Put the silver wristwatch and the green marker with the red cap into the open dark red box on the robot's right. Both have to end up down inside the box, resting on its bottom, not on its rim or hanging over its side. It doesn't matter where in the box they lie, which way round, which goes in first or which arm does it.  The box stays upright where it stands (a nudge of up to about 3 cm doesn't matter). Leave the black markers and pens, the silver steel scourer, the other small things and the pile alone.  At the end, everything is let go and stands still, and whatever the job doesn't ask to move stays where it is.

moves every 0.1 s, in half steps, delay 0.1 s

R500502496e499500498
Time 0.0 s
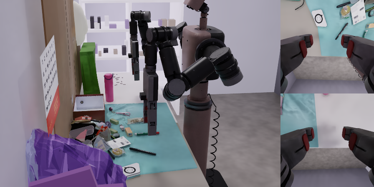C520 R492673805504600503489498599105e511618826 L511667591500600499488501599105e537614573

R501508480497506497500e497502492 L496498501
R500512460494514496500e494504485 L496498501
R499514441493520494500e494504479
R499518422491526493500e492504473
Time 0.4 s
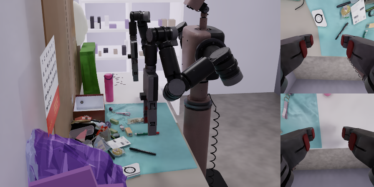C520 R491674799505600499497501600105e511618825 L511667591500600499489501599106e537614573

R498522409490532491500e492506467
R498524396490536489500e491506463
R496526386490540489500e491506459
R496526380491544486500e492506454
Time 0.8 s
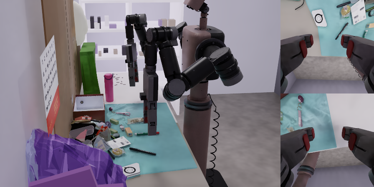C520 R490677778509599488524509597105e509619818 L511667591500600499489501599106e537614573

R495528376493546486500e492504450
R495528376493548486500e494504449
R495528376495550487500e496504448
R493528377495550487500e498502448
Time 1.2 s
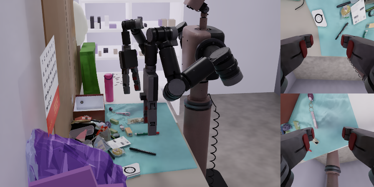C520 R487682751512597477560512579105e507620808 L511667591500600499489501599106e537614573

R491530378495550487500e500502447
R490530382498550488500e501500446
R490528386496546489500e503498445
R489526395497542491500e505498451
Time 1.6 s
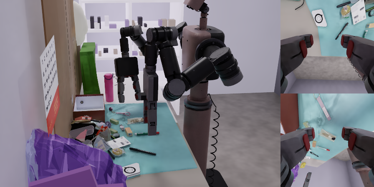C520 R484687724510594468587508549105e507619797 L511667591500600499489501599106e537614573

R490526404497542492500e505496451
R490520410497538492500e507498455
R492518420497534492500e507496457
R492516433496530495500e506498466
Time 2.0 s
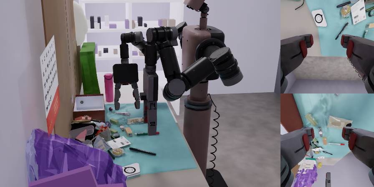C520 R481691706506593463597503523106e508619789 L511667591500600499489501599106e537614573

R493514441497524497500e507498472
R495512457499518496500e505496475
R497508469499512498500e506498483
R500506483500506500500e503502490
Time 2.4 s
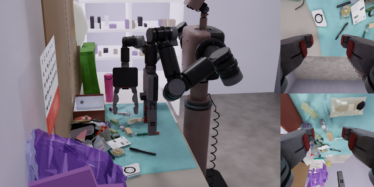C520 R479693692501591459600500502105e510618782 L511667591500600499489501599106e537614573

R502506495e501504497
R504506499
R504506500
R503504501
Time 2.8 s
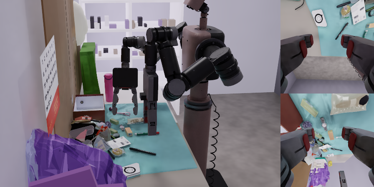C520 R478693690500591458600500500105e510618781 L511667591500600499489501599106e537614573

R503504501
R503506501
R502504499
hold
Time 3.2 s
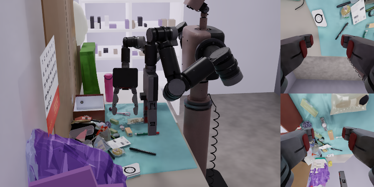C520 R479693690500591459600500500105e510618781 L511667591500600499489501599106e537614573

hold
hold
hold
hold
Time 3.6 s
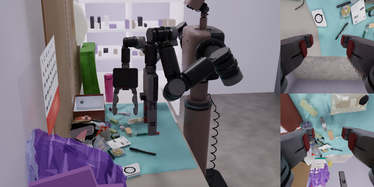C520 R479693690500591459600500500105e510618781 L511667591500600499489501599106e537614573

hold
hold
hold
hold
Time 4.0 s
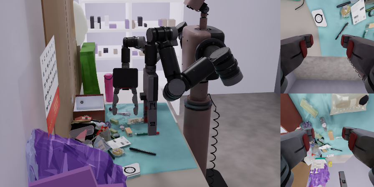C520 R479693690500591459600500500105e510618781 L511667591500600499489501599106e537614573

hold
hold
hold
hold
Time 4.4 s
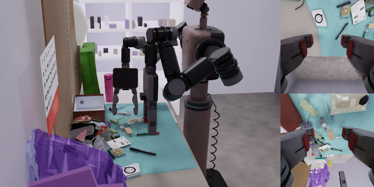C520 R479693690500591459600500500106e510618781 L511667591500600499489501599106e537614573

hold
hold
hold
hold
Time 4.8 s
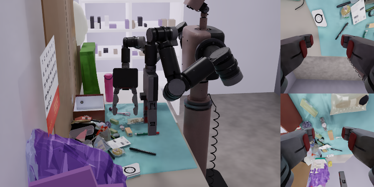C520 R479693690500591459600500500104e510618781 L511667591500600499489501599106e537614573

hold
hold
hold
hold
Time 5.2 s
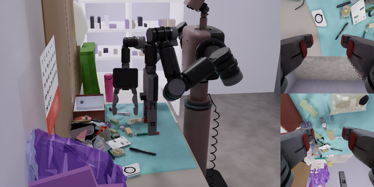C520 R479693690500591459600500500105e510618781 L511667591500600499489501599106e537614573

hold
hold
hold
hold
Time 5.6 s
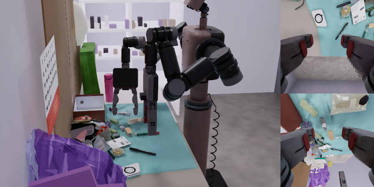C520 R479693690500591459600500500105e510618781 L511667591500600499489501599106e537614573

hold
hold
hold
hold
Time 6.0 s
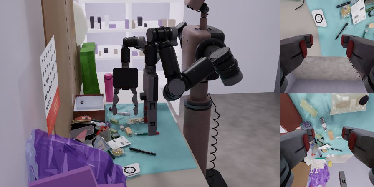C520 R479693690500591459600500500105e510618781 L511667591500600499489501599106e537614573

hold
hold
hold
hold
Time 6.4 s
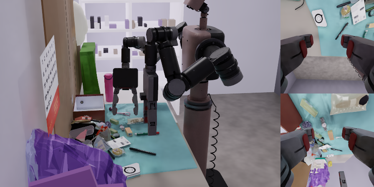C520 R479693690500591459600500500105e510618781 L511667591500600499489501599106e537614573

hold
hold
hold
hold
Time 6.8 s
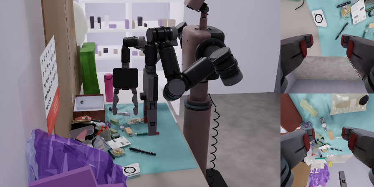C520 R479693690500591459600500500105e510618781 L511667591500600499489501599106e537614573

hold
hold
hold
hold
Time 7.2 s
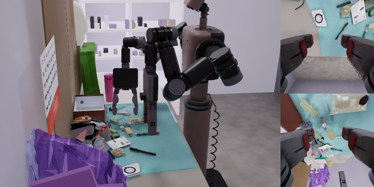C520 R479693690500591459600500500105e510618781 L511667591500600499489501599106e537614573

hold
hold
hold
hold
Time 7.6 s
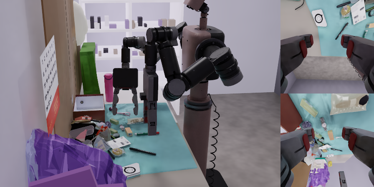C520 R479693690500591459600500500106e510618781 L511667591500600499489501599106e537614573

hold
hold
hold
hold
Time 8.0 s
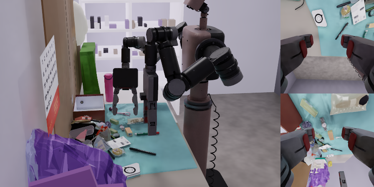C520 R479693690500591459600500500104e510618781 L511667591500600499489501599106e537614573

hold
hold
hold
R496510495500500500460
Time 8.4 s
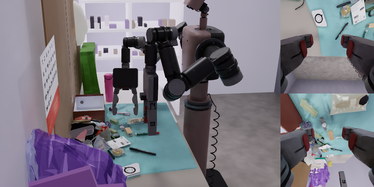C520 R479693690500591459600500500105e510618781 L511667591500600499489501599106e537614573

R492520490500502500460
R491522488500502500494
R491520488
R495516491500500500507
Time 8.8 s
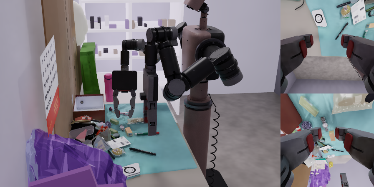C520 R477696689499591459600500499054e511618779 L511667591500600499489501599106e537614573

R495516491e510510486
R495516491500502500506e510508486
R496514489
R493512494
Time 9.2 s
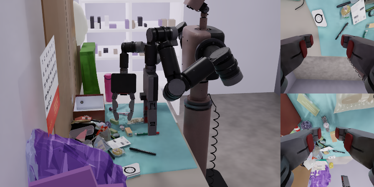C520 R476701686499591459600500498055e512619776 L511667591500600499489501599106e537614573

R495510493
R498510494499502498507
R496510495
R496508495
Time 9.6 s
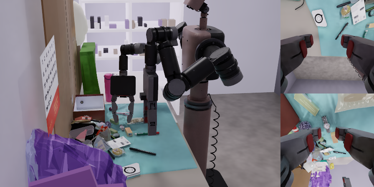C520 R475704685499591459600500498055e513618774 L511667591500600499489501599106e537614573

R499506496
R499504496500500500505
R499506498
R500506500
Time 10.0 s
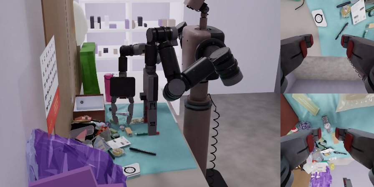C520 R474705685499591459600499497055e513618773 L511667591500600499489501599106e537614573

R500506500
R498506501500500500507
R500506500
R500504500
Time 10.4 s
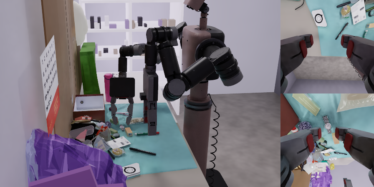C520 R474706684499591459600500497054e513618773 L511667591500600499489501599106e537614573

R500504500
R500506500500500500507
R500506500
R500504500
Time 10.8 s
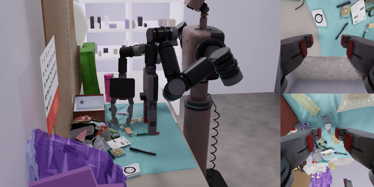C520 R474706684499591459600500497056e513618773 L511667591500600499489501599106e537614573

R500504500
R502504499500500500505
R501506502
R500506500
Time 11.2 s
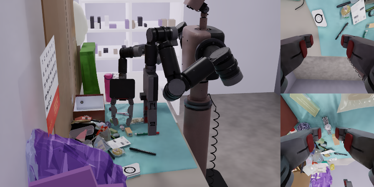C520 R474708684499591459600499497054e514619773 L511667591500600499489501599106e537614573

hold
R500500500500500500507
hold
hold
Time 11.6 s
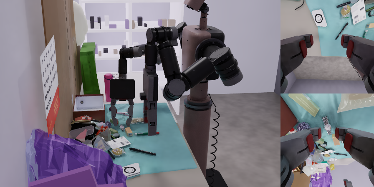C520 R474708684499591458600499497054e514619773 L511667591500600499489501599106e537614573

hold
R500500500500500500506
hold
hold
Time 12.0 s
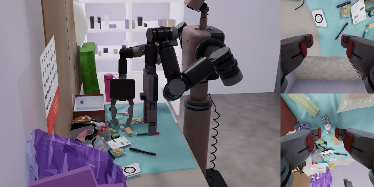C520 R474708684499591458600499497054e514619773 L511667591500600499489501599106e537614573

hold
R500502500500500500507
hold
hold
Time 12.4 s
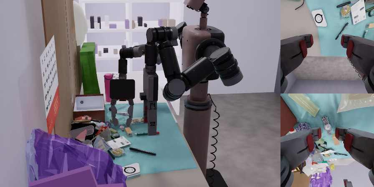C520 R474708684499591458600499497056e514619773 L511667591500600499489501599106e537614573

hold
R500500500500500500506
hold
hold
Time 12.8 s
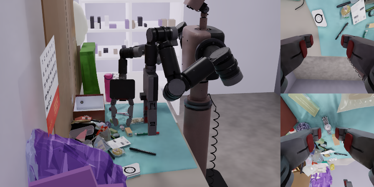C520 R474708684499591458600499497055e514619773 L511667591500600499489501599106e537614573

hold
R500500500500500500506
hold
hold
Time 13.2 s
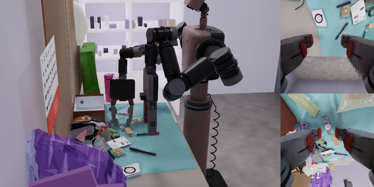C520 R474708684499591458600499497055e514619773 L511667591500600499489501599106e537614573

hold
R500500500500500500505
hold
hold
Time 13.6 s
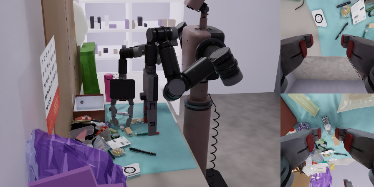C520 R474708684499591458600499497056e514619773 L511667591500600499489501599106e537614573

hold
hold
R500500500500500500505
hold
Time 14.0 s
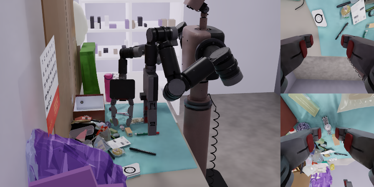C520 R474708684499591458600499497056e514619773 L511667591500600499489501599106e537614573

hold
hold
R500500500500500500506
hold
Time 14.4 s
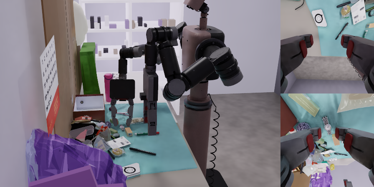C520 R474708684499591458600499497056e514619773 L511667591500600499489501599106e537614573

hold
hold
R500500500500500500506
hold
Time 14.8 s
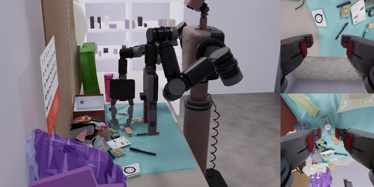C520 R474708684499591458600499497056e514619773 L511667591500600499489501599106e537614573

hold
R500500500500500500505
R500500500500500500505
hold
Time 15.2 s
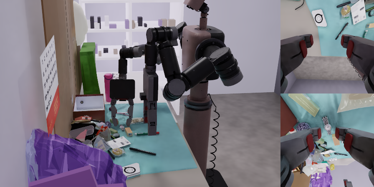C520 R474708684499591458600499497056e514619773 L511667591500600499489501599106e537614573

hold
hold
hold
hold
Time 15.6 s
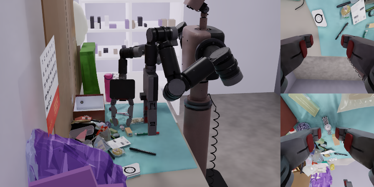C520 R474708684499591458600500497057e514619773 L511667591500600499489501599106e537614573

hold
hold
hold
hold
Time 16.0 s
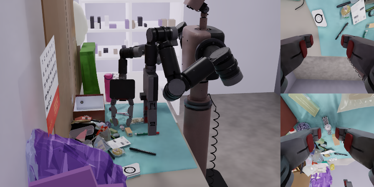C520 R474708684499591458600500497056e514619773 L511667591500600499489501599106e537614573

hold
hold
hold
hold
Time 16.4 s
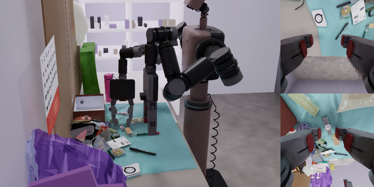C520 R474708684499591458600500497056e514619773 L511667591500600499489501599106e537614573

hold
R500500500500500500505
hold
hold
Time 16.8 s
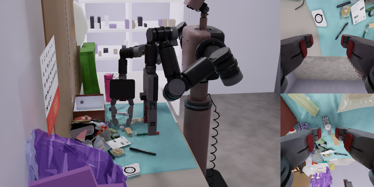C520 R474708684499591458600500497056e514619773 L511667591500600499489501599106e537614573

hold
R500500500500500500505
R500508500500500500496
R500514500500500500490
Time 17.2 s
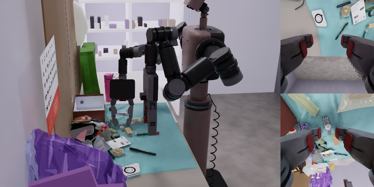C520 R474708684499591458600500497052e514619773 L511667591500600499489501599106e537614573

R501512502500500500492
R500506500
R500504500500500500506
R502504499500500500493
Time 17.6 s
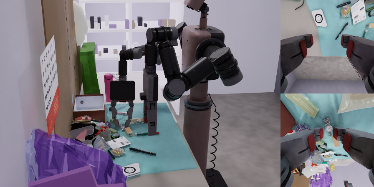C520 R474710684499591458600500497036e514620773 L511667591500600499489501599106e537614573

R503506501500500500496
R500504500
R500504500
R500504500500500500494
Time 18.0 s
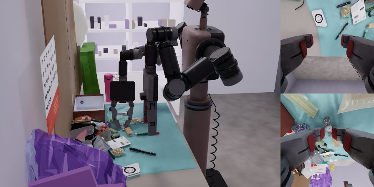C520 R474711684499591458600500497027e514620773 L511667591500600499489501599106e537614573

R500504500500500500486
R501504502
R501502502500500500505
hold
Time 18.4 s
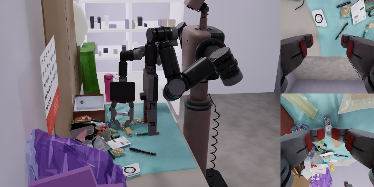C520 R474712684499591458600500497012e514621773 L511667591500600499489501599106e537614573

hold
R500500500
R500494500
R500490500
R500482500
R499474498
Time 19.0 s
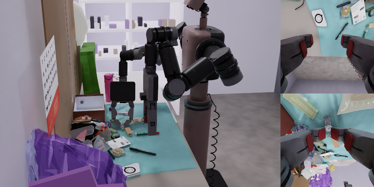C520 R475711684499591459600500497011e514621773 L511667591500600499489501599106e537614573

R499472498
R500472500
R500472500
R498472501
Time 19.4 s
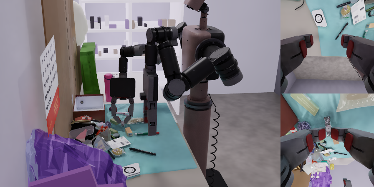C520 R475705684499591459600500498011e513618773 L511667591500600499489501599106e537614573

R498478501
R499478498
R500472500
R500470500
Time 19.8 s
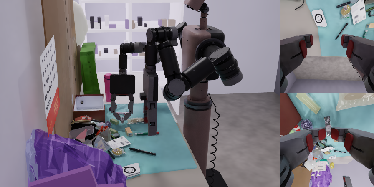C520 R474700685499591459600500497011e513616773 L511667591500600499489501599106e537614573

R499472498
R499472498
R500472500
R500478500
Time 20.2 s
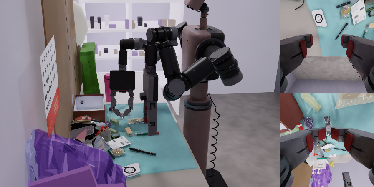C520 R474694685499591459600500497011e512613773 L511667591500600499489501599106e537614573

R499476498
R500474500
R500470500
R500472500
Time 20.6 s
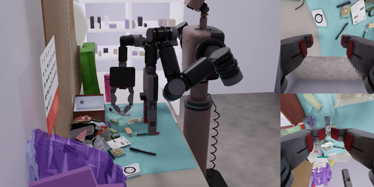C520 R474689685499591459600500497011e512610773 L511667591500600499489501599106e537614573

R499472498
R499470498e494470502
R500478500e495474504
R497490503
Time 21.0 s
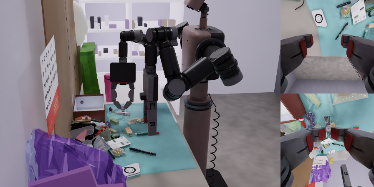C520 R475683684500591458600499498011e511605773 L511667591500600499489501599106e537614573

hold
hold
hold
R491500503500504500500e500500500
R464496518503516501500e499502503
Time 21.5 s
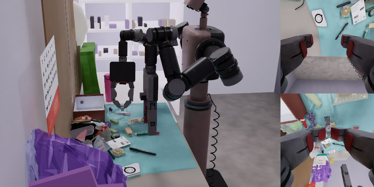C520 R475682684499591458600500497011e511604773 L511667591500600499489501599106e537614573

R434492540503534501500e498504505
R410488557503548501500e496512512
R391488579503560501500e497510510
R385484594502568499500e498512511
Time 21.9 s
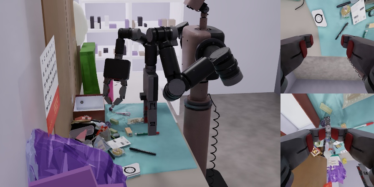C520 R458680694486592462595501468011e510606775 L511667591500600499489501599106e537614573

R386484608500572500500e498510511
R396484617499572503500e497516516
R413486615498568501500e497514514
R434490603498558501500e499508509
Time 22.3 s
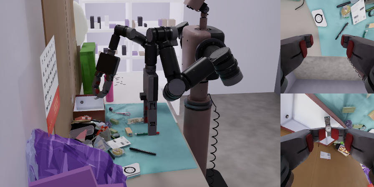C520 R435677718469592475564501423012e510608777 L511667591500600499489501599106e537614573

R454492583498544501500e499512509
R474496550498526501500e500508504
R492500518498510501500e501506502
hold
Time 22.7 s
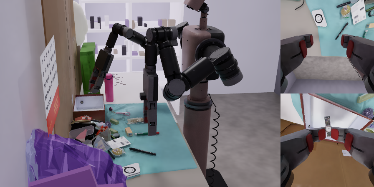C520 R426675733462591483541500409012e510609779 L511667591500600499489501599106e537614573

hold
hold
hold
R494520500500508500500e502504495
R481572501500522500500e511524483
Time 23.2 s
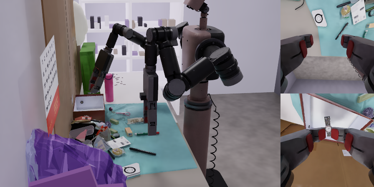C520 R425676733462591483539499408012e510611778 L511667591500600499489501599106e537614573

R474626499501534502500e522544473
R483648495501536502500e527550469
R498638490501526504500e528546471
R507588489499514503500e521536482
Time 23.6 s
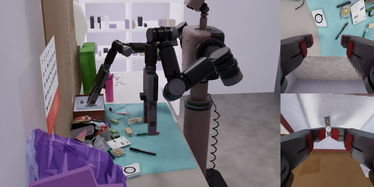C520 R420701733457590493515499401011e514618774 L511667591500600499489501599106e537614573

R507538495e510516492
R504508499
hold
hold
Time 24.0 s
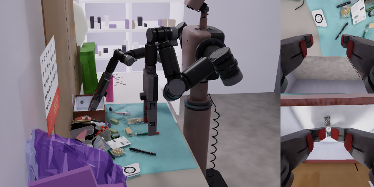C520 R421709732456590494511499401011e516622772 L511667591500600499489501599106e537614573

hold
hold
R500500500500500500540
R500502500500500500540
R500502500500500500540
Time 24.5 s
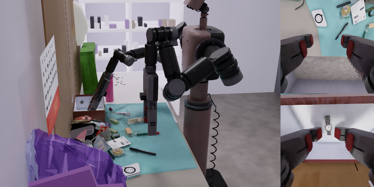C520 R421709732456590494511499401039e516622772 L511667591500600499489501599106e537614573

R500500500502500499540
R500494500502500499525
R499488498500500500509e489502517
R500494500e490506519
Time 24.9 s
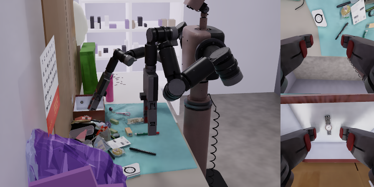C520 R421709732457590494511499401092e516620771 L511667591500600499489501599106e537614573

R496498508e497508510
hold
hold
hold
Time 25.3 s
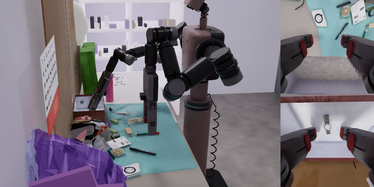C520 R421708731456590494512499401092e515620773 L511667591500600499489501599106e537614573

hold
hold
hold
hold
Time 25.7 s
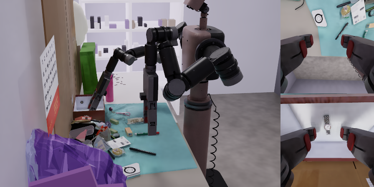C520 R421708731456590494512499401092e515620773 L511667591500600499489501599106e537614573

hold
R500500500500500500505
hold
hold
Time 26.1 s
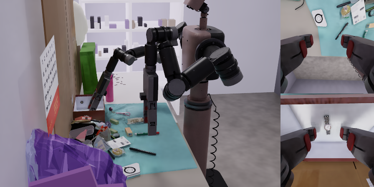C520 R421708732456590495512500401092e515620773 L511667591500600499489501599106e537614573

hold
hold
hold
hold
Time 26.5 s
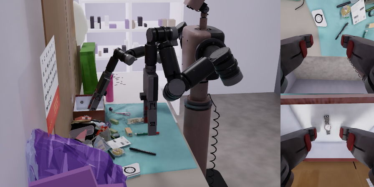C520 R421708732456590495512500401089e515620773 L511667591500600499489501599106e537614573

R500500500500500500506
hold
hold
R500500500500500500505
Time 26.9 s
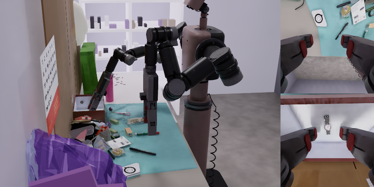C520 R421708732456590495512500401091e515620773 L511667591500600499489501599106e537614573

hold
hold
hold
hold
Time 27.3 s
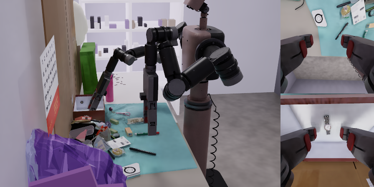C520 R421708732456590495512499401092e515620773 L511667591500600499489501599106e537614573

hold
R500482500e500504504
R502436499498502501505e492490507
R509386495496504501500e485474512
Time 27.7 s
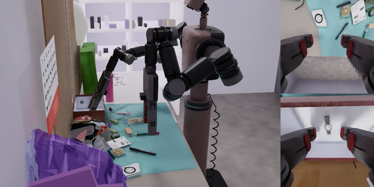C520 R422705732457590495511499401092e514619773 L511667591500600499489501599106e537614573

R523360498e481460513
R533358503501498502500e483456513
R534384506501496502500e487462511
R524426502501496502500e492476507
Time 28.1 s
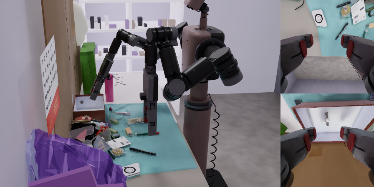C520 R428677732457590494511499401091e511612776 L511667591500600499489501599106e537614573

R509470501e497488503
R501494502500500500506
hold
hold
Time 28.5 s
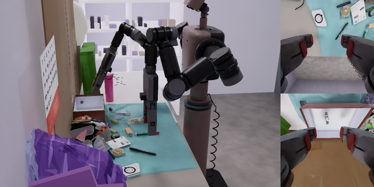C520 R430671732456590494512499401090e510609777 L511667591500600499489501599106e537614573

R500500500500500500505
hold
hold
hold
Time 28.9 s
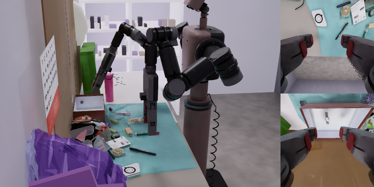C520 R430671732456590494512499401089e510609777 L511667591500600499489501599106e537614573

hold
hold
hold
R500500500500500500505
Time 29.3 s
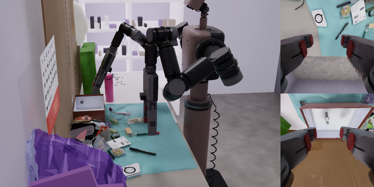C520 R430671732456590494512499401091e510609777 L511667591500600499489501599106e537614573

hold
hold
hold
hold
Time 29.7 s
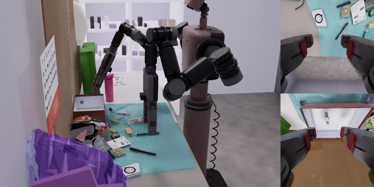C520 R430671732456590494512499401093e510609777 L511667591500600499489501599106e537614573

hold
hold
hold
hold
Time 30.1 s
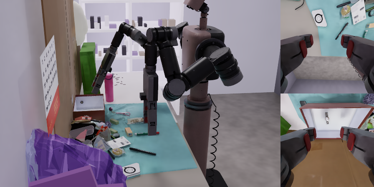C520 R430671732456590494512499401091e510609777 L511667591500600499489501599106e537614573

hold
hold
R511504477500492500500e501506497
R541518421500468500500e505520492
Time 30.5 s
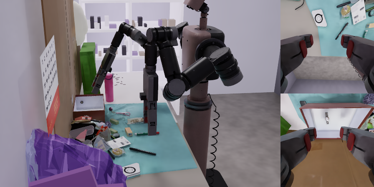C520 R430671732456590494513499401090e510610776 L511667591500600499489501599106e537614573

R589536354497442499505e510538488
R649550304492420496500e517552483
R710554288490408495500e524558478
R752546304489406493506e528556477
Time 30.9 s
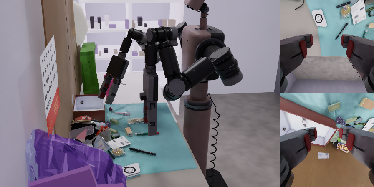C520 R454679699466590472557496418090e513617774 L511667591500600499489501599106e537614573

R764532345488410492500e528548479
R734516394488428492500e526540484
R646504444489458493500e516524492
R557502481497484497500e506510498
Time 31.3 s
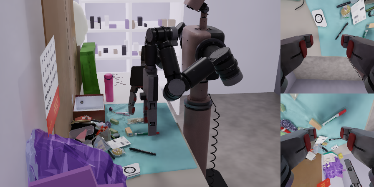C520 R500684671491588453591488460093e518626770 L511667591500600499489501599106e537614573

R508502499
hold
hold
hold
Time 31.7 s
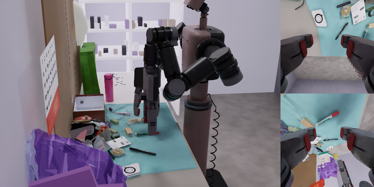C520 R508685668496587451594486468092e519627769 L511667591500600499489501599106e537614573

hold
R500500500500500500505
hold
hold
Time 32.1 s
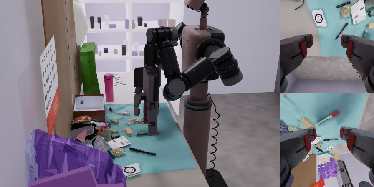C520 R508685668496587451594486468091e519627769 L511667591500600499489501599106e537614573

R500500500500500500505
hold
hold
hold
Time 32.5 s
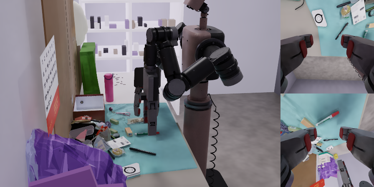C520 R508685668496587451594486468089e519627769 L511667591500600499489501599106e537614573

hold
hold
hold
R500500500500500500505
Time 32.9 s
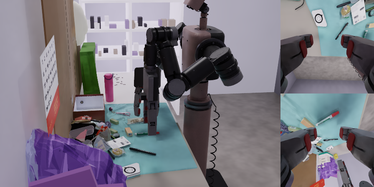C520 R508685668496587451594486468091e519627769 L511667591500600499489501599106e537614573

hold
hold
R500500500500500500505
hold
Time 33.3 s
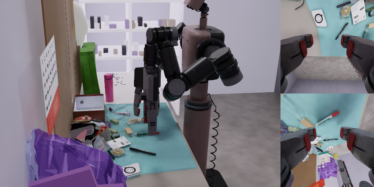C520 R508685668496587451594486468092e519627769 L511667591500600499489501599106e537614573

hold
hold
hold
hold
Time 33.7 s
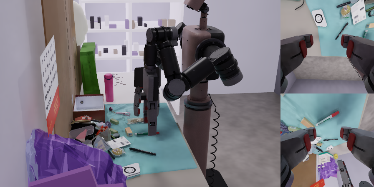C520 R508685668496587451594486468091e519627769 L511667591500600499489501599106e537614573

hold
R500500500500500500505
hold
hold
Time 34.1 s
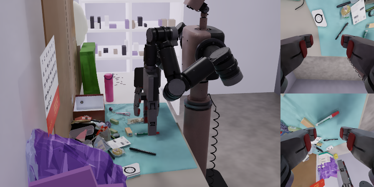C520 R508685668496587451594486468089e519627769 L511667591500600499489501599106e537614573

R500500500500500500506
hold
hold
hold
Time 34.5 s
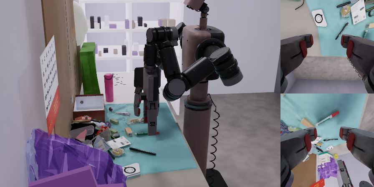C520 R508685668496587451594486468090e519627769 L511667591500600499489501599106e537614573

hold
hold
hold
hold
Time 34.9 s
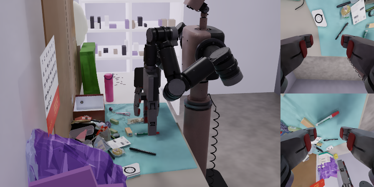C520 R508685668496587451594486468091e519627769 L511667591500600499489501599106e537614573

hold
hold
R500500500500500500505
hold
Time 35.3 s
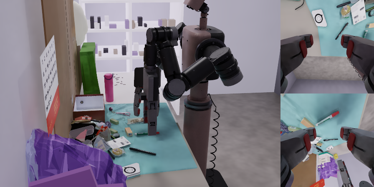C520 R508685668496587451594486468092e519627769 L511667591500600499489501599106e537614573

hold
R500500500500500500505
hold
hold
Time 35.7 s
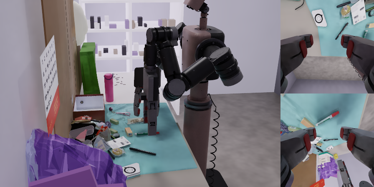C520 R508685668496587451594486468091e519627769 L511667591500600499489501599106e537614573

hold
hold
hold
hold
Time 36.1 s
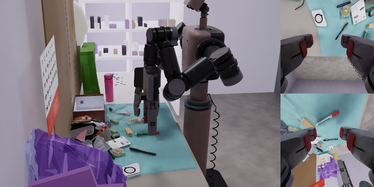C520 R508685668496587451594486468089e519627769 L511667591500600499489501599106e537614573

R500500500500500500505
hold
hold
R500500500500500500505
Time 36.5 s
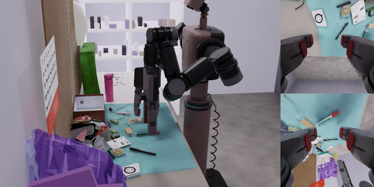C520 R508685668496587451594486468090e519627769 L511667591500600499489501599106e537614573

hold
hold
hold
hold
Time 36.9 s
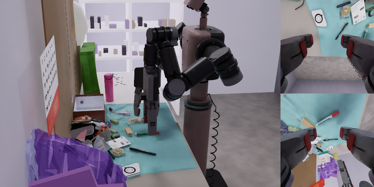C520 R508685668496587451594486468091e519627769 L511667591500600499489501599106e537614573

hold
hold
R500500500500500500505
hold
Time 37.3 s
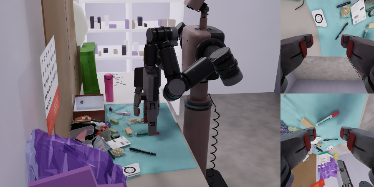C520 R508685668496587451594486468092e519627769 L511667591500600499489501599106e537614573

hold
R500500500500500500505
hold
hold
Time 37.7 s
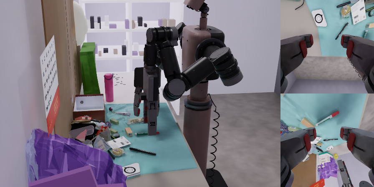C520 R508685668496587451594486468091e519627769 L511667591500600499489501599106e537614573

hold
hold
hold
hold
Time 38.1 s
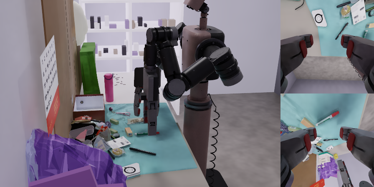C520 R508685668496587451594486468089e519628769 L511667591500600499489501599106e537614573

R500512496496502501521
R501522491495502504515
R502530493497502503505
R503526490495502504500
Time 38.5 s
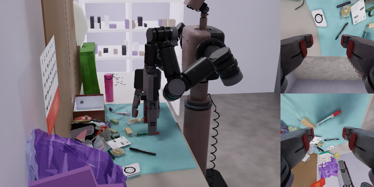C520 R507687668494586450593487467106e520631770 L511667591500600499489501599106e537614573

R505526492495502504500
R505530492496502501500
R506520493
R504518494496502501500
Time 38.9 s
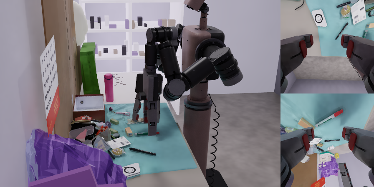C520 R508693666491584447593489466106e530642768 L511667591500600499489501599106e537614573

R502520493495502504500
R504522494
R504520494496502501500
R502518493e535524498
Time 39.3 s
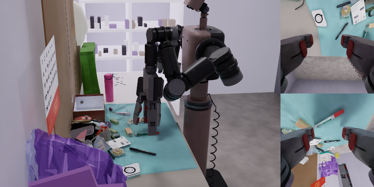C520 R508697665488582445593490465106e537647767 L511667591500600499489501599106e537614573

R504516494498502501500
R502512495496500501500
R503514497
R500514500499502503500
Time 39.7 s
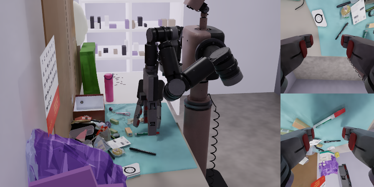C520 R509700663487581443593490465106e543651766 L511667591500600499489501599106e537614573

R499510498e526512497
R505510496
R501508497
R499506498
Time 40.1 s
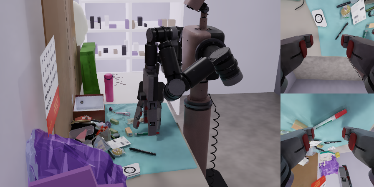C520 R509702663486580442593491464106e546653766 L511667591500600499489501599106e537614573

R500506500
R500506500
R500506500
R501506502
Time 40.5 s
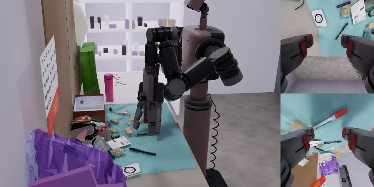C520 R509703662486580442593491464106e547653767 L511667591500600499489501599106e537614573

R500506500
R500506500
R500506500
R500504500
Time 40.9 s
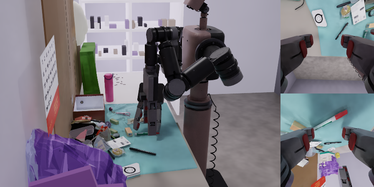C520 R509704662486580442593491464106e547654767 L511667591500600499489501599106e537614573

R500504500
R500506500
R500506500
R501504502
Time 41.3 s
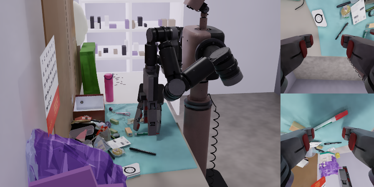C520 R509705662486580442593491464106e547654767 L511667591500600499489501599106e537614573

R501504502
R500504500
hold
hold
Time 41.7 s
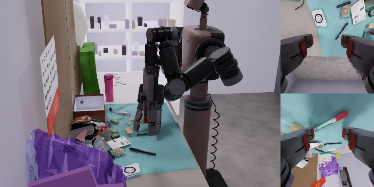C520 R509706662486580442593491464106e547655768 L511667591500600499489501599106e537614573

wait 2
R502510506
R503518509
R503512508498500501481
R501502502498500501481
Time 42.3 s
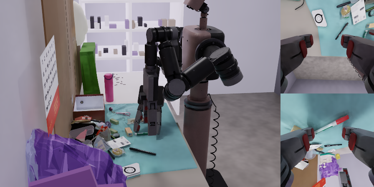C520 R509708664486581443593491464106e548656769 L511667591500600499489501599106e537614573

R500502500500500500489
R500502500500500500490
R500502500500500500488
R500502500500500500489
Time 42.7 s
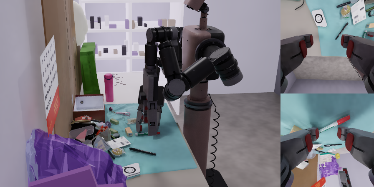C520 R509708664485580442593491464064e549656770 L511667591500600499489501599106e537614573

R500502500500500500496
R500504500500500500493
R500504500500500500493
R500506500500500500494
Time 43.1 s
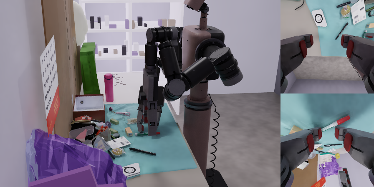C520 R509709663485580441593491464045e549657770 L511667591500600499489501599106e537614573

R500506500
R500506500500500500493
R500506500500500500487
R500506500
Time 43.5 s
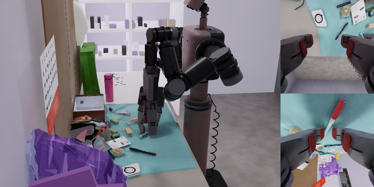C520 R509709663485580441593491464033e549657770 L511667591500600499489501599106e537614573

R501506502502500499506
R501506502500500500495
R500506500
R500508500500500500495
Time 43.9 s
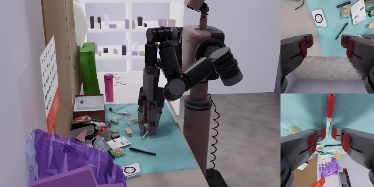C520 R509710663485580441593491464025e549657770 L511667591500600499489501599106e537614573

R504510500502500499484
R501506502502500499490
R507506502
R503498503500500500506
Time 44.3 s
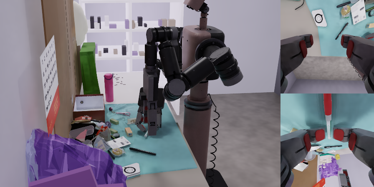C520 R509711664485580442593491464006e549657771 L511667591500600499489501599106e537614573

hold
hold
R500494500500500500506
R500492500
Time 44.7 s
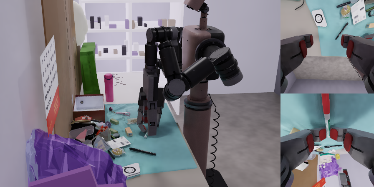C520 R509711664485580442593491464008e550657771 L511667591500600499489501599106e537614573

R500482500498500501505
R500474500
R500472500498498501505
R499470498498496501500
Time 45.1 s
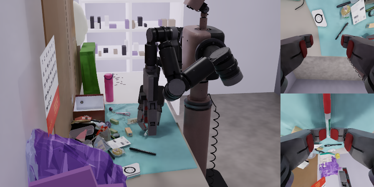C520 R509708665485580442593491464008e550657770 L511667591500600499489501599106e537614573

R499472498496496501506
R500470500
R500472500e482494502
R499480498498498501500e482494504
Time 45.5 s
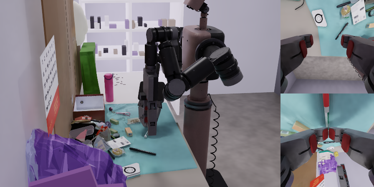C520 R510702665486579440594491467009e549656769 L511667591500600499489501599106e537614573

R500480500e485496506
R500500500
R500500500
R499494503
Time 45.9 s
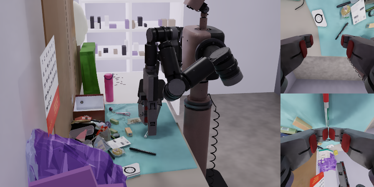C520 R509698664486578439594491467009e547655769 L511667591500600499489501599106e537614573

hold
hold
hold
R501508504505494502537
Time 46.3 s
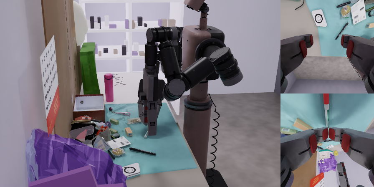C520 R509699665486578439594491467009e547655769 L511667591500600499489501599106e537614573

R505514507510490503537
R503514508510492503511
R502512506508492504500
R504510505505492502500e479492506
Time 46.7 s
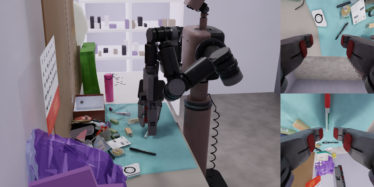C520 R510701666488581443596495473041e545653768 L511667591500600499489501599106e537614573

R502510506505494502507e481492505
R500512506505494502500
R501508504504494500500
R501508504
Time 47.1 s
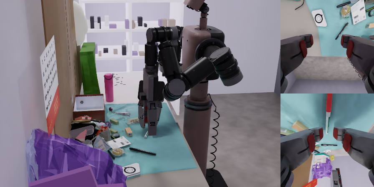C520 R511703667490583446597497478041e542652768 L511667591500600499489501599106e537614573

R501506504503496501506
R502508506503496503500
R501506504503498503500
R503506501503498501500
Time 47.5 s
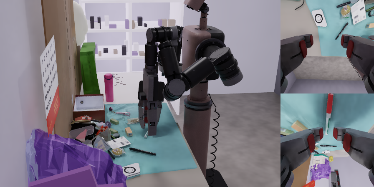C520 R511704668490584447598499480041e542651768 L511667591500600499489501599106e537614573

R503504501502496499507e490494502
R501504502e488494502
R499504503503498501500
hold
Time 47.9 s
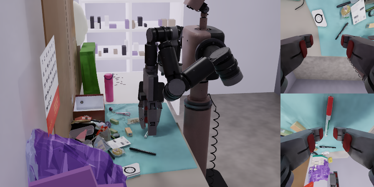C520 R512706668491585448598499482041e541651768 L511667591500600499489501599106e537614573

R498502501500500500507
R500504500
R500506500
R500504500
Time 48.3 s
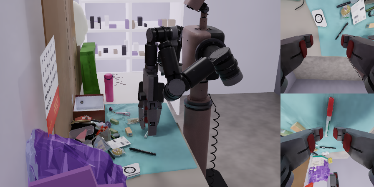C520 R511706668491585449598499482042e541651768 L511667591500600499489501599106e537614573

R500504500500500500506
R500504500
R500506500
R500506500
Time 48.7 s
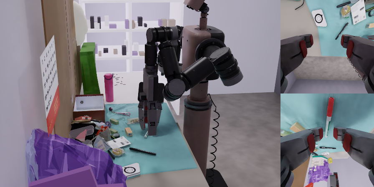C520 R511707668491585448598499482041e541651768 L511667591500600499489501599106e537614573

R500504500500500500507
hold
hold
hold
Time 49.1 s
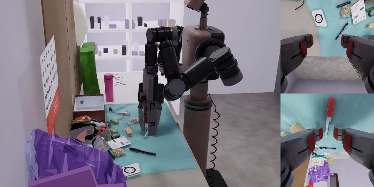C520 R511707668491585448598499482042e541651768 L511667591500600499489501599106e537614573

R500500500500500500506
hold
hold
hold
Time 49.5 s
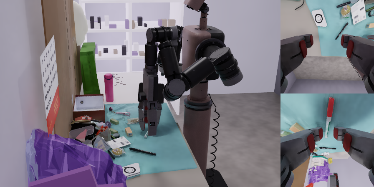C520 R511707668491585448598499482042e541651768 L511667591500600499489501599106e537614573

R501500502500500500506
hold
hold
hold
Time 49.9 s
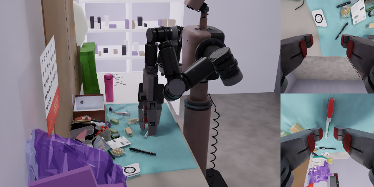C520 R511708668491585449598499482043e541651768 L511667591500600499489501599106e537614573

hold
R500500500500500500506
hold
hold
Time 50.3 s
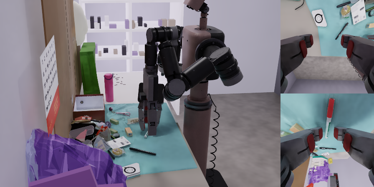C520 R511708668491585449598499482044e541651768 L511667591500600499489501599106e537614573

hold
R500500500500500500507
hold
hold
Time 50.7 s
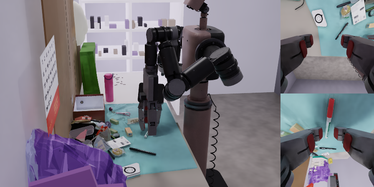C520 R511708668491585449598499482045e541651768 L511667591500600499489501599106e537614573

hold
R500500500500500500506
hold
hold
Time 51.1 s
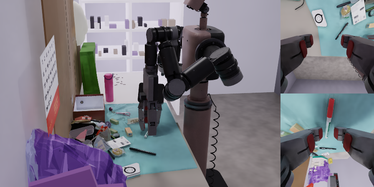C520 R511708668491585449598499482046e541651768 L511667591500600499489501599106e537614573

hold
R500500500500500500505
R500500500500500500506
hold
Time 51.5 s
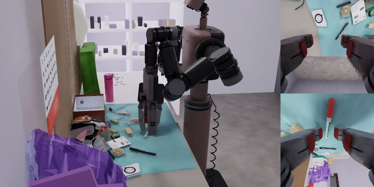C520 R511708668491585449598499482046e541651768 L511667591500600499489501599106e537614573

hold
hold
R500500500501500502506
hold
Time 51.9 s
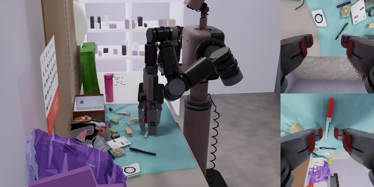C520 R511708669491585449598500482047e541651768 L511667591500600499489501599106e537614573

Re494496500
Re492496501
R498500501500500500506e494496500
Re494496500
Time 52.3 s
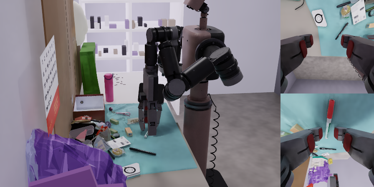C520 R512708669491586449598500482047e542652768 L511667591500600499489501599106e537614573

hold
hold
R500500500500500500505
hold
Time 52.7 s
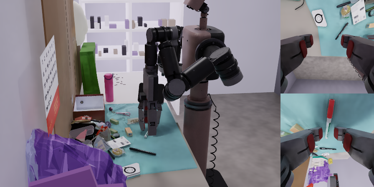C520 R511708669491585449598500482047e542652768 L511667591500600499489501599106e537614573

hold
hold
R500500500500500500507
R500500500
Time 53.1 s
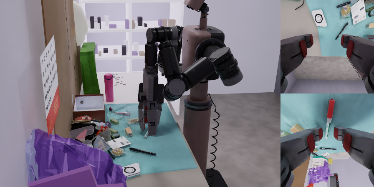C520 R511708669491585449598500482046e542652768 L511667591500600499489501599106e537614573

hold
hold
R500500500500500500506
R500500500
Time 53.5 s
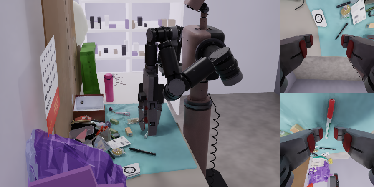C520 R511708669491585449598500482045e542652768 L511667591500600499489501599106e537614573

hold
hold
hold
R500500500500500500505
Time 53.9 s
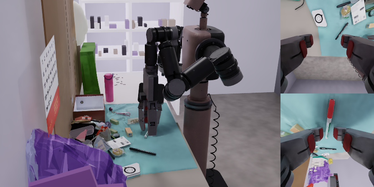C520 R511708669491585449598500482045e542652768 L511667591500600499489501599106e537614573

hold
hold
hold
R500500500500500500507
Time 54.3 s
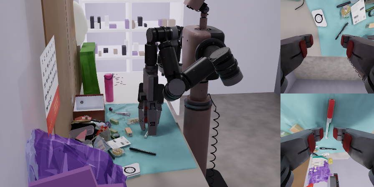C520 R511708669491585449598500482043e542652768 L511667591500600499489501599106e537614573

hold
hold
hold
R500500500500500500506
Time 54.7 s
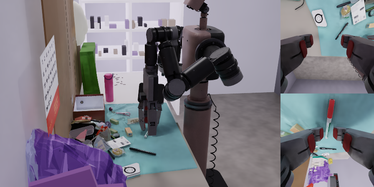C520 R511708669491585449598500482042e542652768 L511667591500600499489501599106e537614573

hold
hold
hold
hold
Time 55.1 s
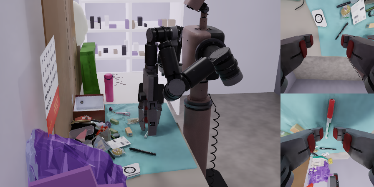C520 R511708669491585449598500482042e542652768 L511667591500600499489501599106e537614573

R500500500500500500505
hold
hold
hold
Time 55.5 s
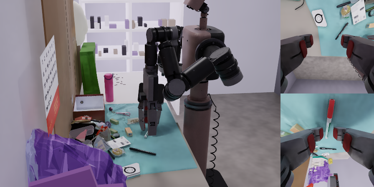C520 R511708669491585449598500482041e542652768 L511667591500600499489501599106e537614573

R500500500500500500507
hold
hold
hold
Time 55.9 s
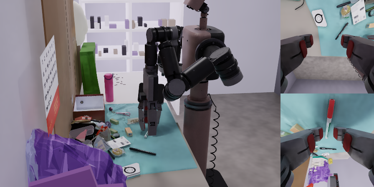C520 R511708669491585449598500482041e542652768 L511667591500600499489501599106e537614573

R500500500500500500507
hold
hold
hold
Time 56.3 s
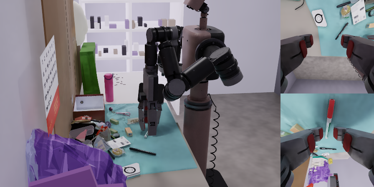C520 R511708669491585449598500482041e542652768 L511667591500600499489501599106e537614573

R500500500500500500507
hold
hold
hold
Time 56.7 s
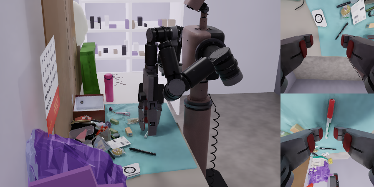C520 R511708669491585449598500482043e542652768 L511667591500600499489501599106e537614573

R500502500500500500505
R500504500
R500506500
R500506500
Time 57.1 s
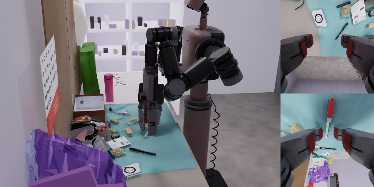C520 R511708668491585449598500482043e542652768 L511667591500600499489501599106e537614573

R500504500
R500504500
R500504500
R500506500
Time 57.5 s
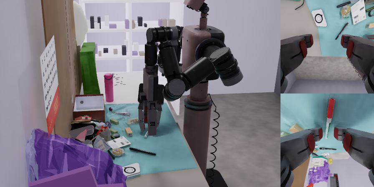C520 R511709668491585449598500482044e542652769 L511667591500600499489501599106e537614573

R500504500
R500504500500500500505
R500506500
R500504500
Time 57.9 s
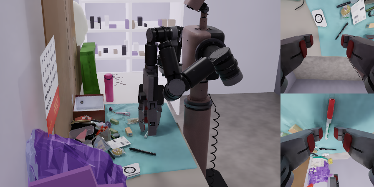C520 R511710668491585448598500482044e542652769 L511667591500600499489501599106e537614573

R500504500
hold
R500504500
hold
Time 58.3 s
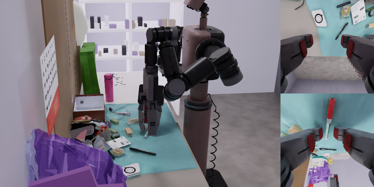C520 R511710668491585448598500482044e542652769 L511667591500600499489501599106e537614573

hold
R504504500
R500500500500500500500
R500500500
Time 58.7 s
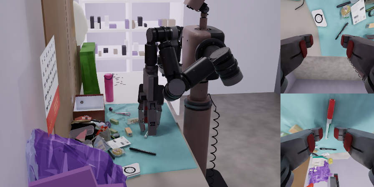C520 R511710668491585448598500482044e542653769 L511667591500600499489501599106e537614573

hold
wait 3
R500500500500498500495
R500498500500498500495
R500498500500500500495
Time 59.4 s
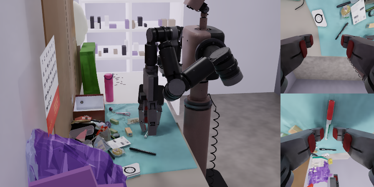C520 R512710669491585448598500482034e543653769 L511667591500600499489501599106e537614573

hold
R500502500
R500502500500500500493
R500500500500500500487
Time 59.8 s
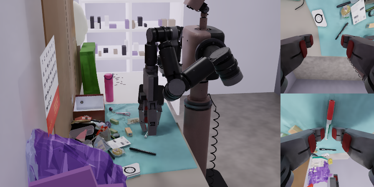C520 R512710669491585448598499482026e543653769 L511667591500600499489501599106e537614573

R500502500
R500502500500500500496
R500502500500500500493
R500502500500500500507
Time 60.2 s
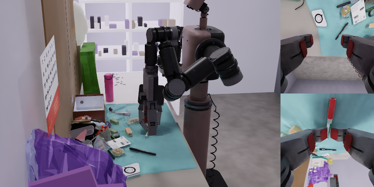C520 R512710669491585448598499482007e543653769 L511667591500600499489501599106e537614573

R500502500500500500505
R500502500500500500505
hold
hold
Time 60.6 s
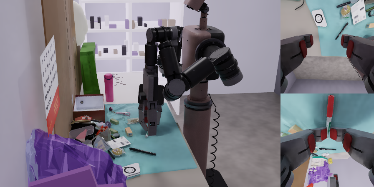C520 R512710668491585448598499482009e542653769 L511667591500600499489501599106e537614573

hold
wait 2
R500500500500500500517
R500500500500500500517
hold
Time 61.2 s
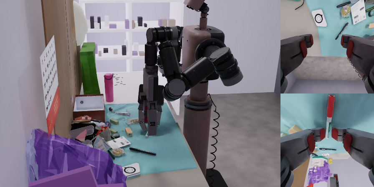C520 R512710668491585448598500482023e542653769 L511667591500600499489501599106e537614573

hold
hold
hold
R500498500500500500505
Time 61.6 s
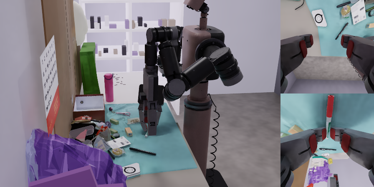C520 R511710668491585448598500482022e542653769 L511667591500600499489501599106e537614573

hold
hold
hold
hold
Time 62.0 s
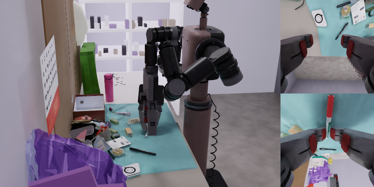C520 R511710668491585448598500482021e542653769 L511667591500600499489501599106e537614573

hold
hold
hold
hold
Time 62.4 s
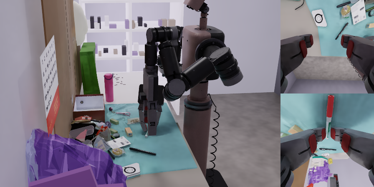C520 R511710668491585448598500482022e542653769 L511667591500600499489501599106e537614573

hold
hold
hold
hold
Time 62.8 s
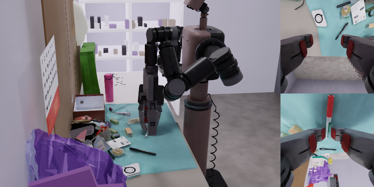C520 R511710668491585448598500482023e542653769 L511667591500600499489501599106e537614573

hold
hold
hold
hold
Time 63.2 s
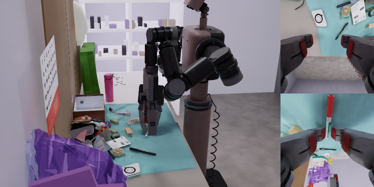C520 R511710668491585448598500482025e542653769 L511667591500600499489501599106e537614573

hold
hold
hold
hold
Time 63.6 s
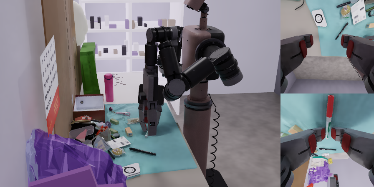C520 R511710668491585448598500482025e542653769 L511667591500600499489501599106e537614573

hold
hold
hold
hold
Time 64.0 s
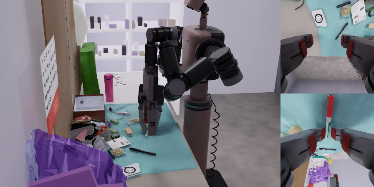C520 R511710668491585448598500482026e542653769 L511667591500600499489501599106e537614573

hold
hold
hold
hold
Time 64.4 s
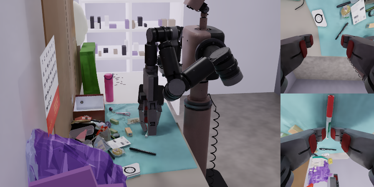C520 R511710668491585448598500482025e542653769 L511667591500600499489501599106e537614573

hold
hold
hold
hold
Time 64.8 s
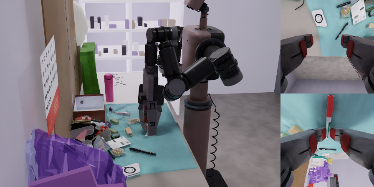C520 R511710668491585448598500482023e542653769 L511667591500600499489501599106e537614573

hold
hold
hold
R500502500
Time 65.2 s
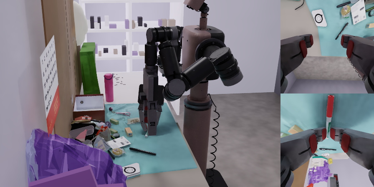C520 R511710668491585448598500482022e542653769 L511667591500600499489501599106e537614573

hold
R500502500
R500504500
R500504500500500500496
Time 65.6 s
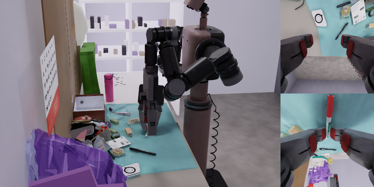C520 R511710668491585448598500482021e543653769 L511667591500600499489501599106e537614573

R500504500
R500504500500500500496
R500504500500500500494
hold
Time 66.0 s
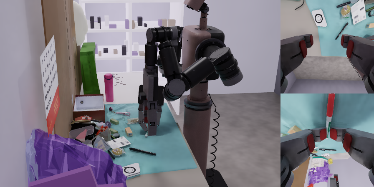C520 R511711668491585448598499482009e543653770 L511667591500600499489501599106e537614573

hold
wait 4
R500500500501500502512
R500500500501500502512
hold
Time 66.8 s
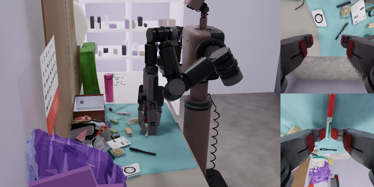C520 R511711668490585448598500481018e543653770 L511667591500600499489501599106e537614573

R500502500
R500502500500500500495
R500504500500500500495
hold
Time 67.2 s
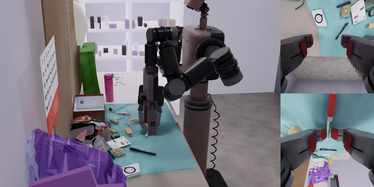C520 R511711668490585448598500482014e543653770 L511667591500600499489501599106e537614573

hold
hold
R500500500500500500500
R500500500
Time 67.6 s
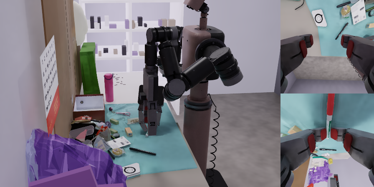C520 R511711668491585448598499482013e543653770 L511667591500600499489501599106e537614573

hold
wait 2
R500496500
R500494500
R500484500
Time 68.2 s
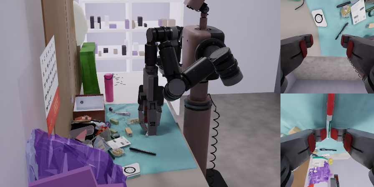C520 R511711669491585448598499482013e543653770 L511667591500600499489501599106e537614573

R500476500
R499472498
R499472498
R499470498498498501500
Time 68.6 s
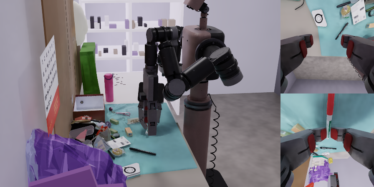C520 R511706669491585448598500482013e542652768 L511667591500600499489501599106e537614573

R499472498
R500472500498496501500
R500470500e477486502
R497470499e474486503
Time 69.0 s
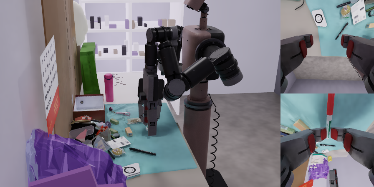C520 R511700669492584447599499483013e540650767 L511667591500600499489501599106e537614573

R496482500499498503500
R499480498
R501476502498498501500
R500470500
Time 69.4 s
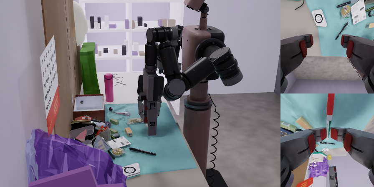C520 R511696669492584446599500485013e537647767 L511667591500600499489501599106e537614573

R500472500498498501500e475482503
R499470498e472480506
R494472502498496501500
R497472499
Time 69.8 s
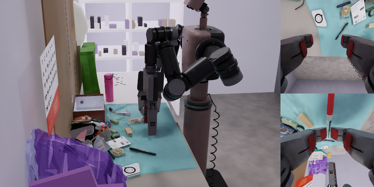C520 R511689669493583445599500486013e533645768 L511667591500600499489501599106e537614573

R500482500
R501492497
Re488494507
Re488496509
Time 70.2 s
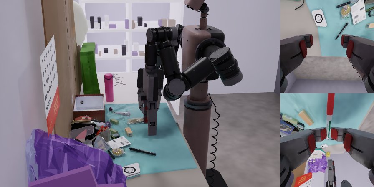C520 R511686668493583444599500487013e532643767 L511667591500600499489501599106e537614573

R497500503
hold
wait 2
R484500502501504502500e496496501
R443498508501514502500e490490502
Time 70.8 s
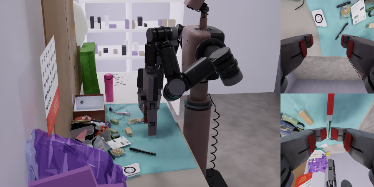C520 R511686669493583444599500487013e530642768 L511667591500600499489501599106e537614573

R390494519503528501500e481480501
R346488533503542501500e475470501
R314480550501552502500e469462503
R302474569500556500500e467456504
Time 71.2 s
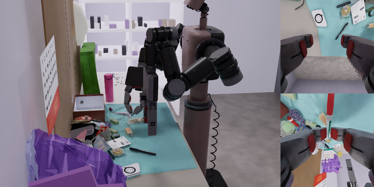C520 R484684674479583449593501463013e526637768 L511667591500600499489501599106e537614573

R304470587497558499500e469450503
R317466598497560497500e471448502
R338468605496556495500e473444502
R367472601493550494500e477448502
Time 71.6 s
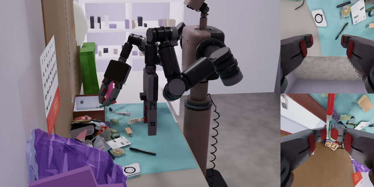C520 R444678694460583461568499427013e520627769 L511667591500600499489501599106e537614573

R398478589493544494500e484452502
R426488576493536492500e487458500
R449492557495528493500e491464499
R468494540496522495500e495470498
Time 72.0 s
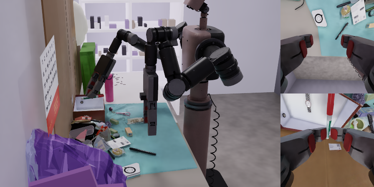C520 R423675712454584471542492410013e517617769 L511667591500600499489501599106e537614573

R482494521497512497500e497484499
R494496507e498492501
hold
hold
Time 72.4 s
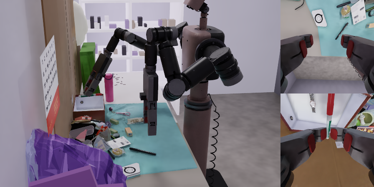C520 R420674716453584473535489407013e516614769 L511667591500600499489501599106e537614573

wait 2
R495514498e501506502
R487550494e500518506
R484592491e502530510
R485624495e503540514
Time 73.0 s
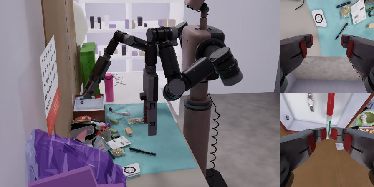C520 R417680714453584472535489407013e516616770 L511667591500600499489501599106e537614573

R493628498502498499500e504540516
R501612504e505536513
R506574504e505524507
R503532503e503510503
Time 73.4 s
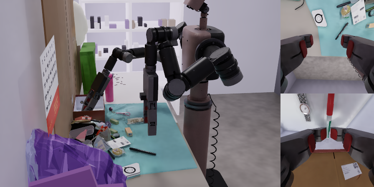C520 R416704713453584472536489407013e516623772 L511667591500600499489501599106e537614573

R501506502
hold
hold
hold
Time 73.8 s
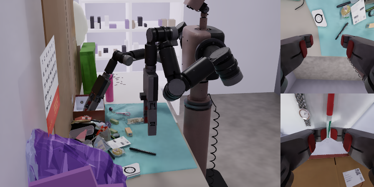C520 R417707713454584472536489407013e517624772 L511667591500600499489501599106e537614573

R500502500500500500528
R500502500500500500528
R500500500500500500508
hold
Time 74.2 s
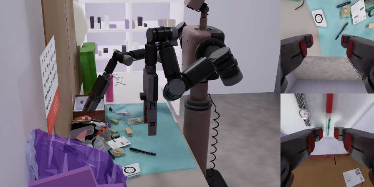C520 R417707713454584472536489407041e517624773 L511667591500600499489501599106e537614573

R500494500e489500517
R500490500500500500507e488498519
R497484503500498500528
R501482502500500500525
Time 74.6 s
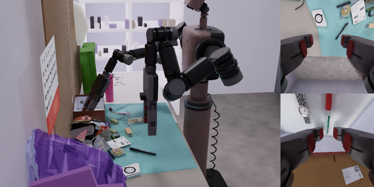C520 R417705713454584472536489407050e515623775 L511667591500600499489501599106e537614573

R500476500500500500540
R499472498500500500540
R497470499500500500521
R498472501500500500505e487488516
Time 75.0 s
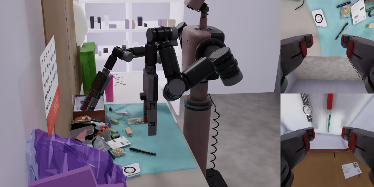C520 R416701714454584473536490407105e514622775 L511667591500600499489501599106e537614573

R500478500e488492519
R498492505
hold
hold
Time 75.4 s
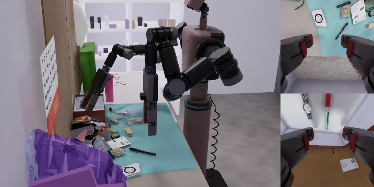C520 R417697714454584472536489407106e512620777 L511667591500600499489501599106e537614573

hold
R501476504500496500500e495492508
R507420508500482500500e481470524
R515378507498472501500e475452535
R517392505498476501500e481458528
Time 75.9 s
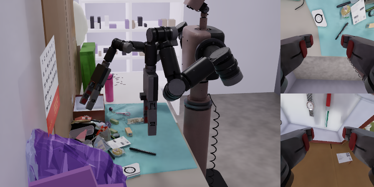C520 R419686714457585468545489411106e511617780 L511667591500600499489501599106e537614573

R507450502501488502500e492480512
R500488500
hold
hold
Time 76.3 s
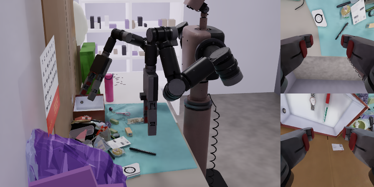C520 R420676715459584464552490415106e508612783 L511667591500600499489501599106e537614573

hold
hold
hold
hold
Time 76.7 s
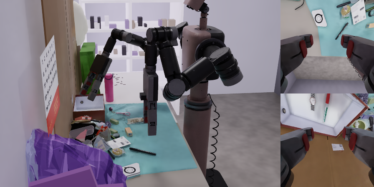C520 R420676715459584464552490415106e508612783 L511667591500600499489501599106e537614573

hold
hold
hold
hold
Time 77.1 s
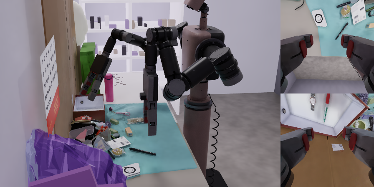C520 R420676715459584464552490415106e508612783 L511667591500600499489501599106e537614573

hold
hold
hold
hold
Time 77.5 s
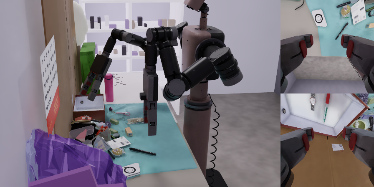C520 R420676715459584464552490415106e508612783 L511667591500600499489501599106e537614573

done
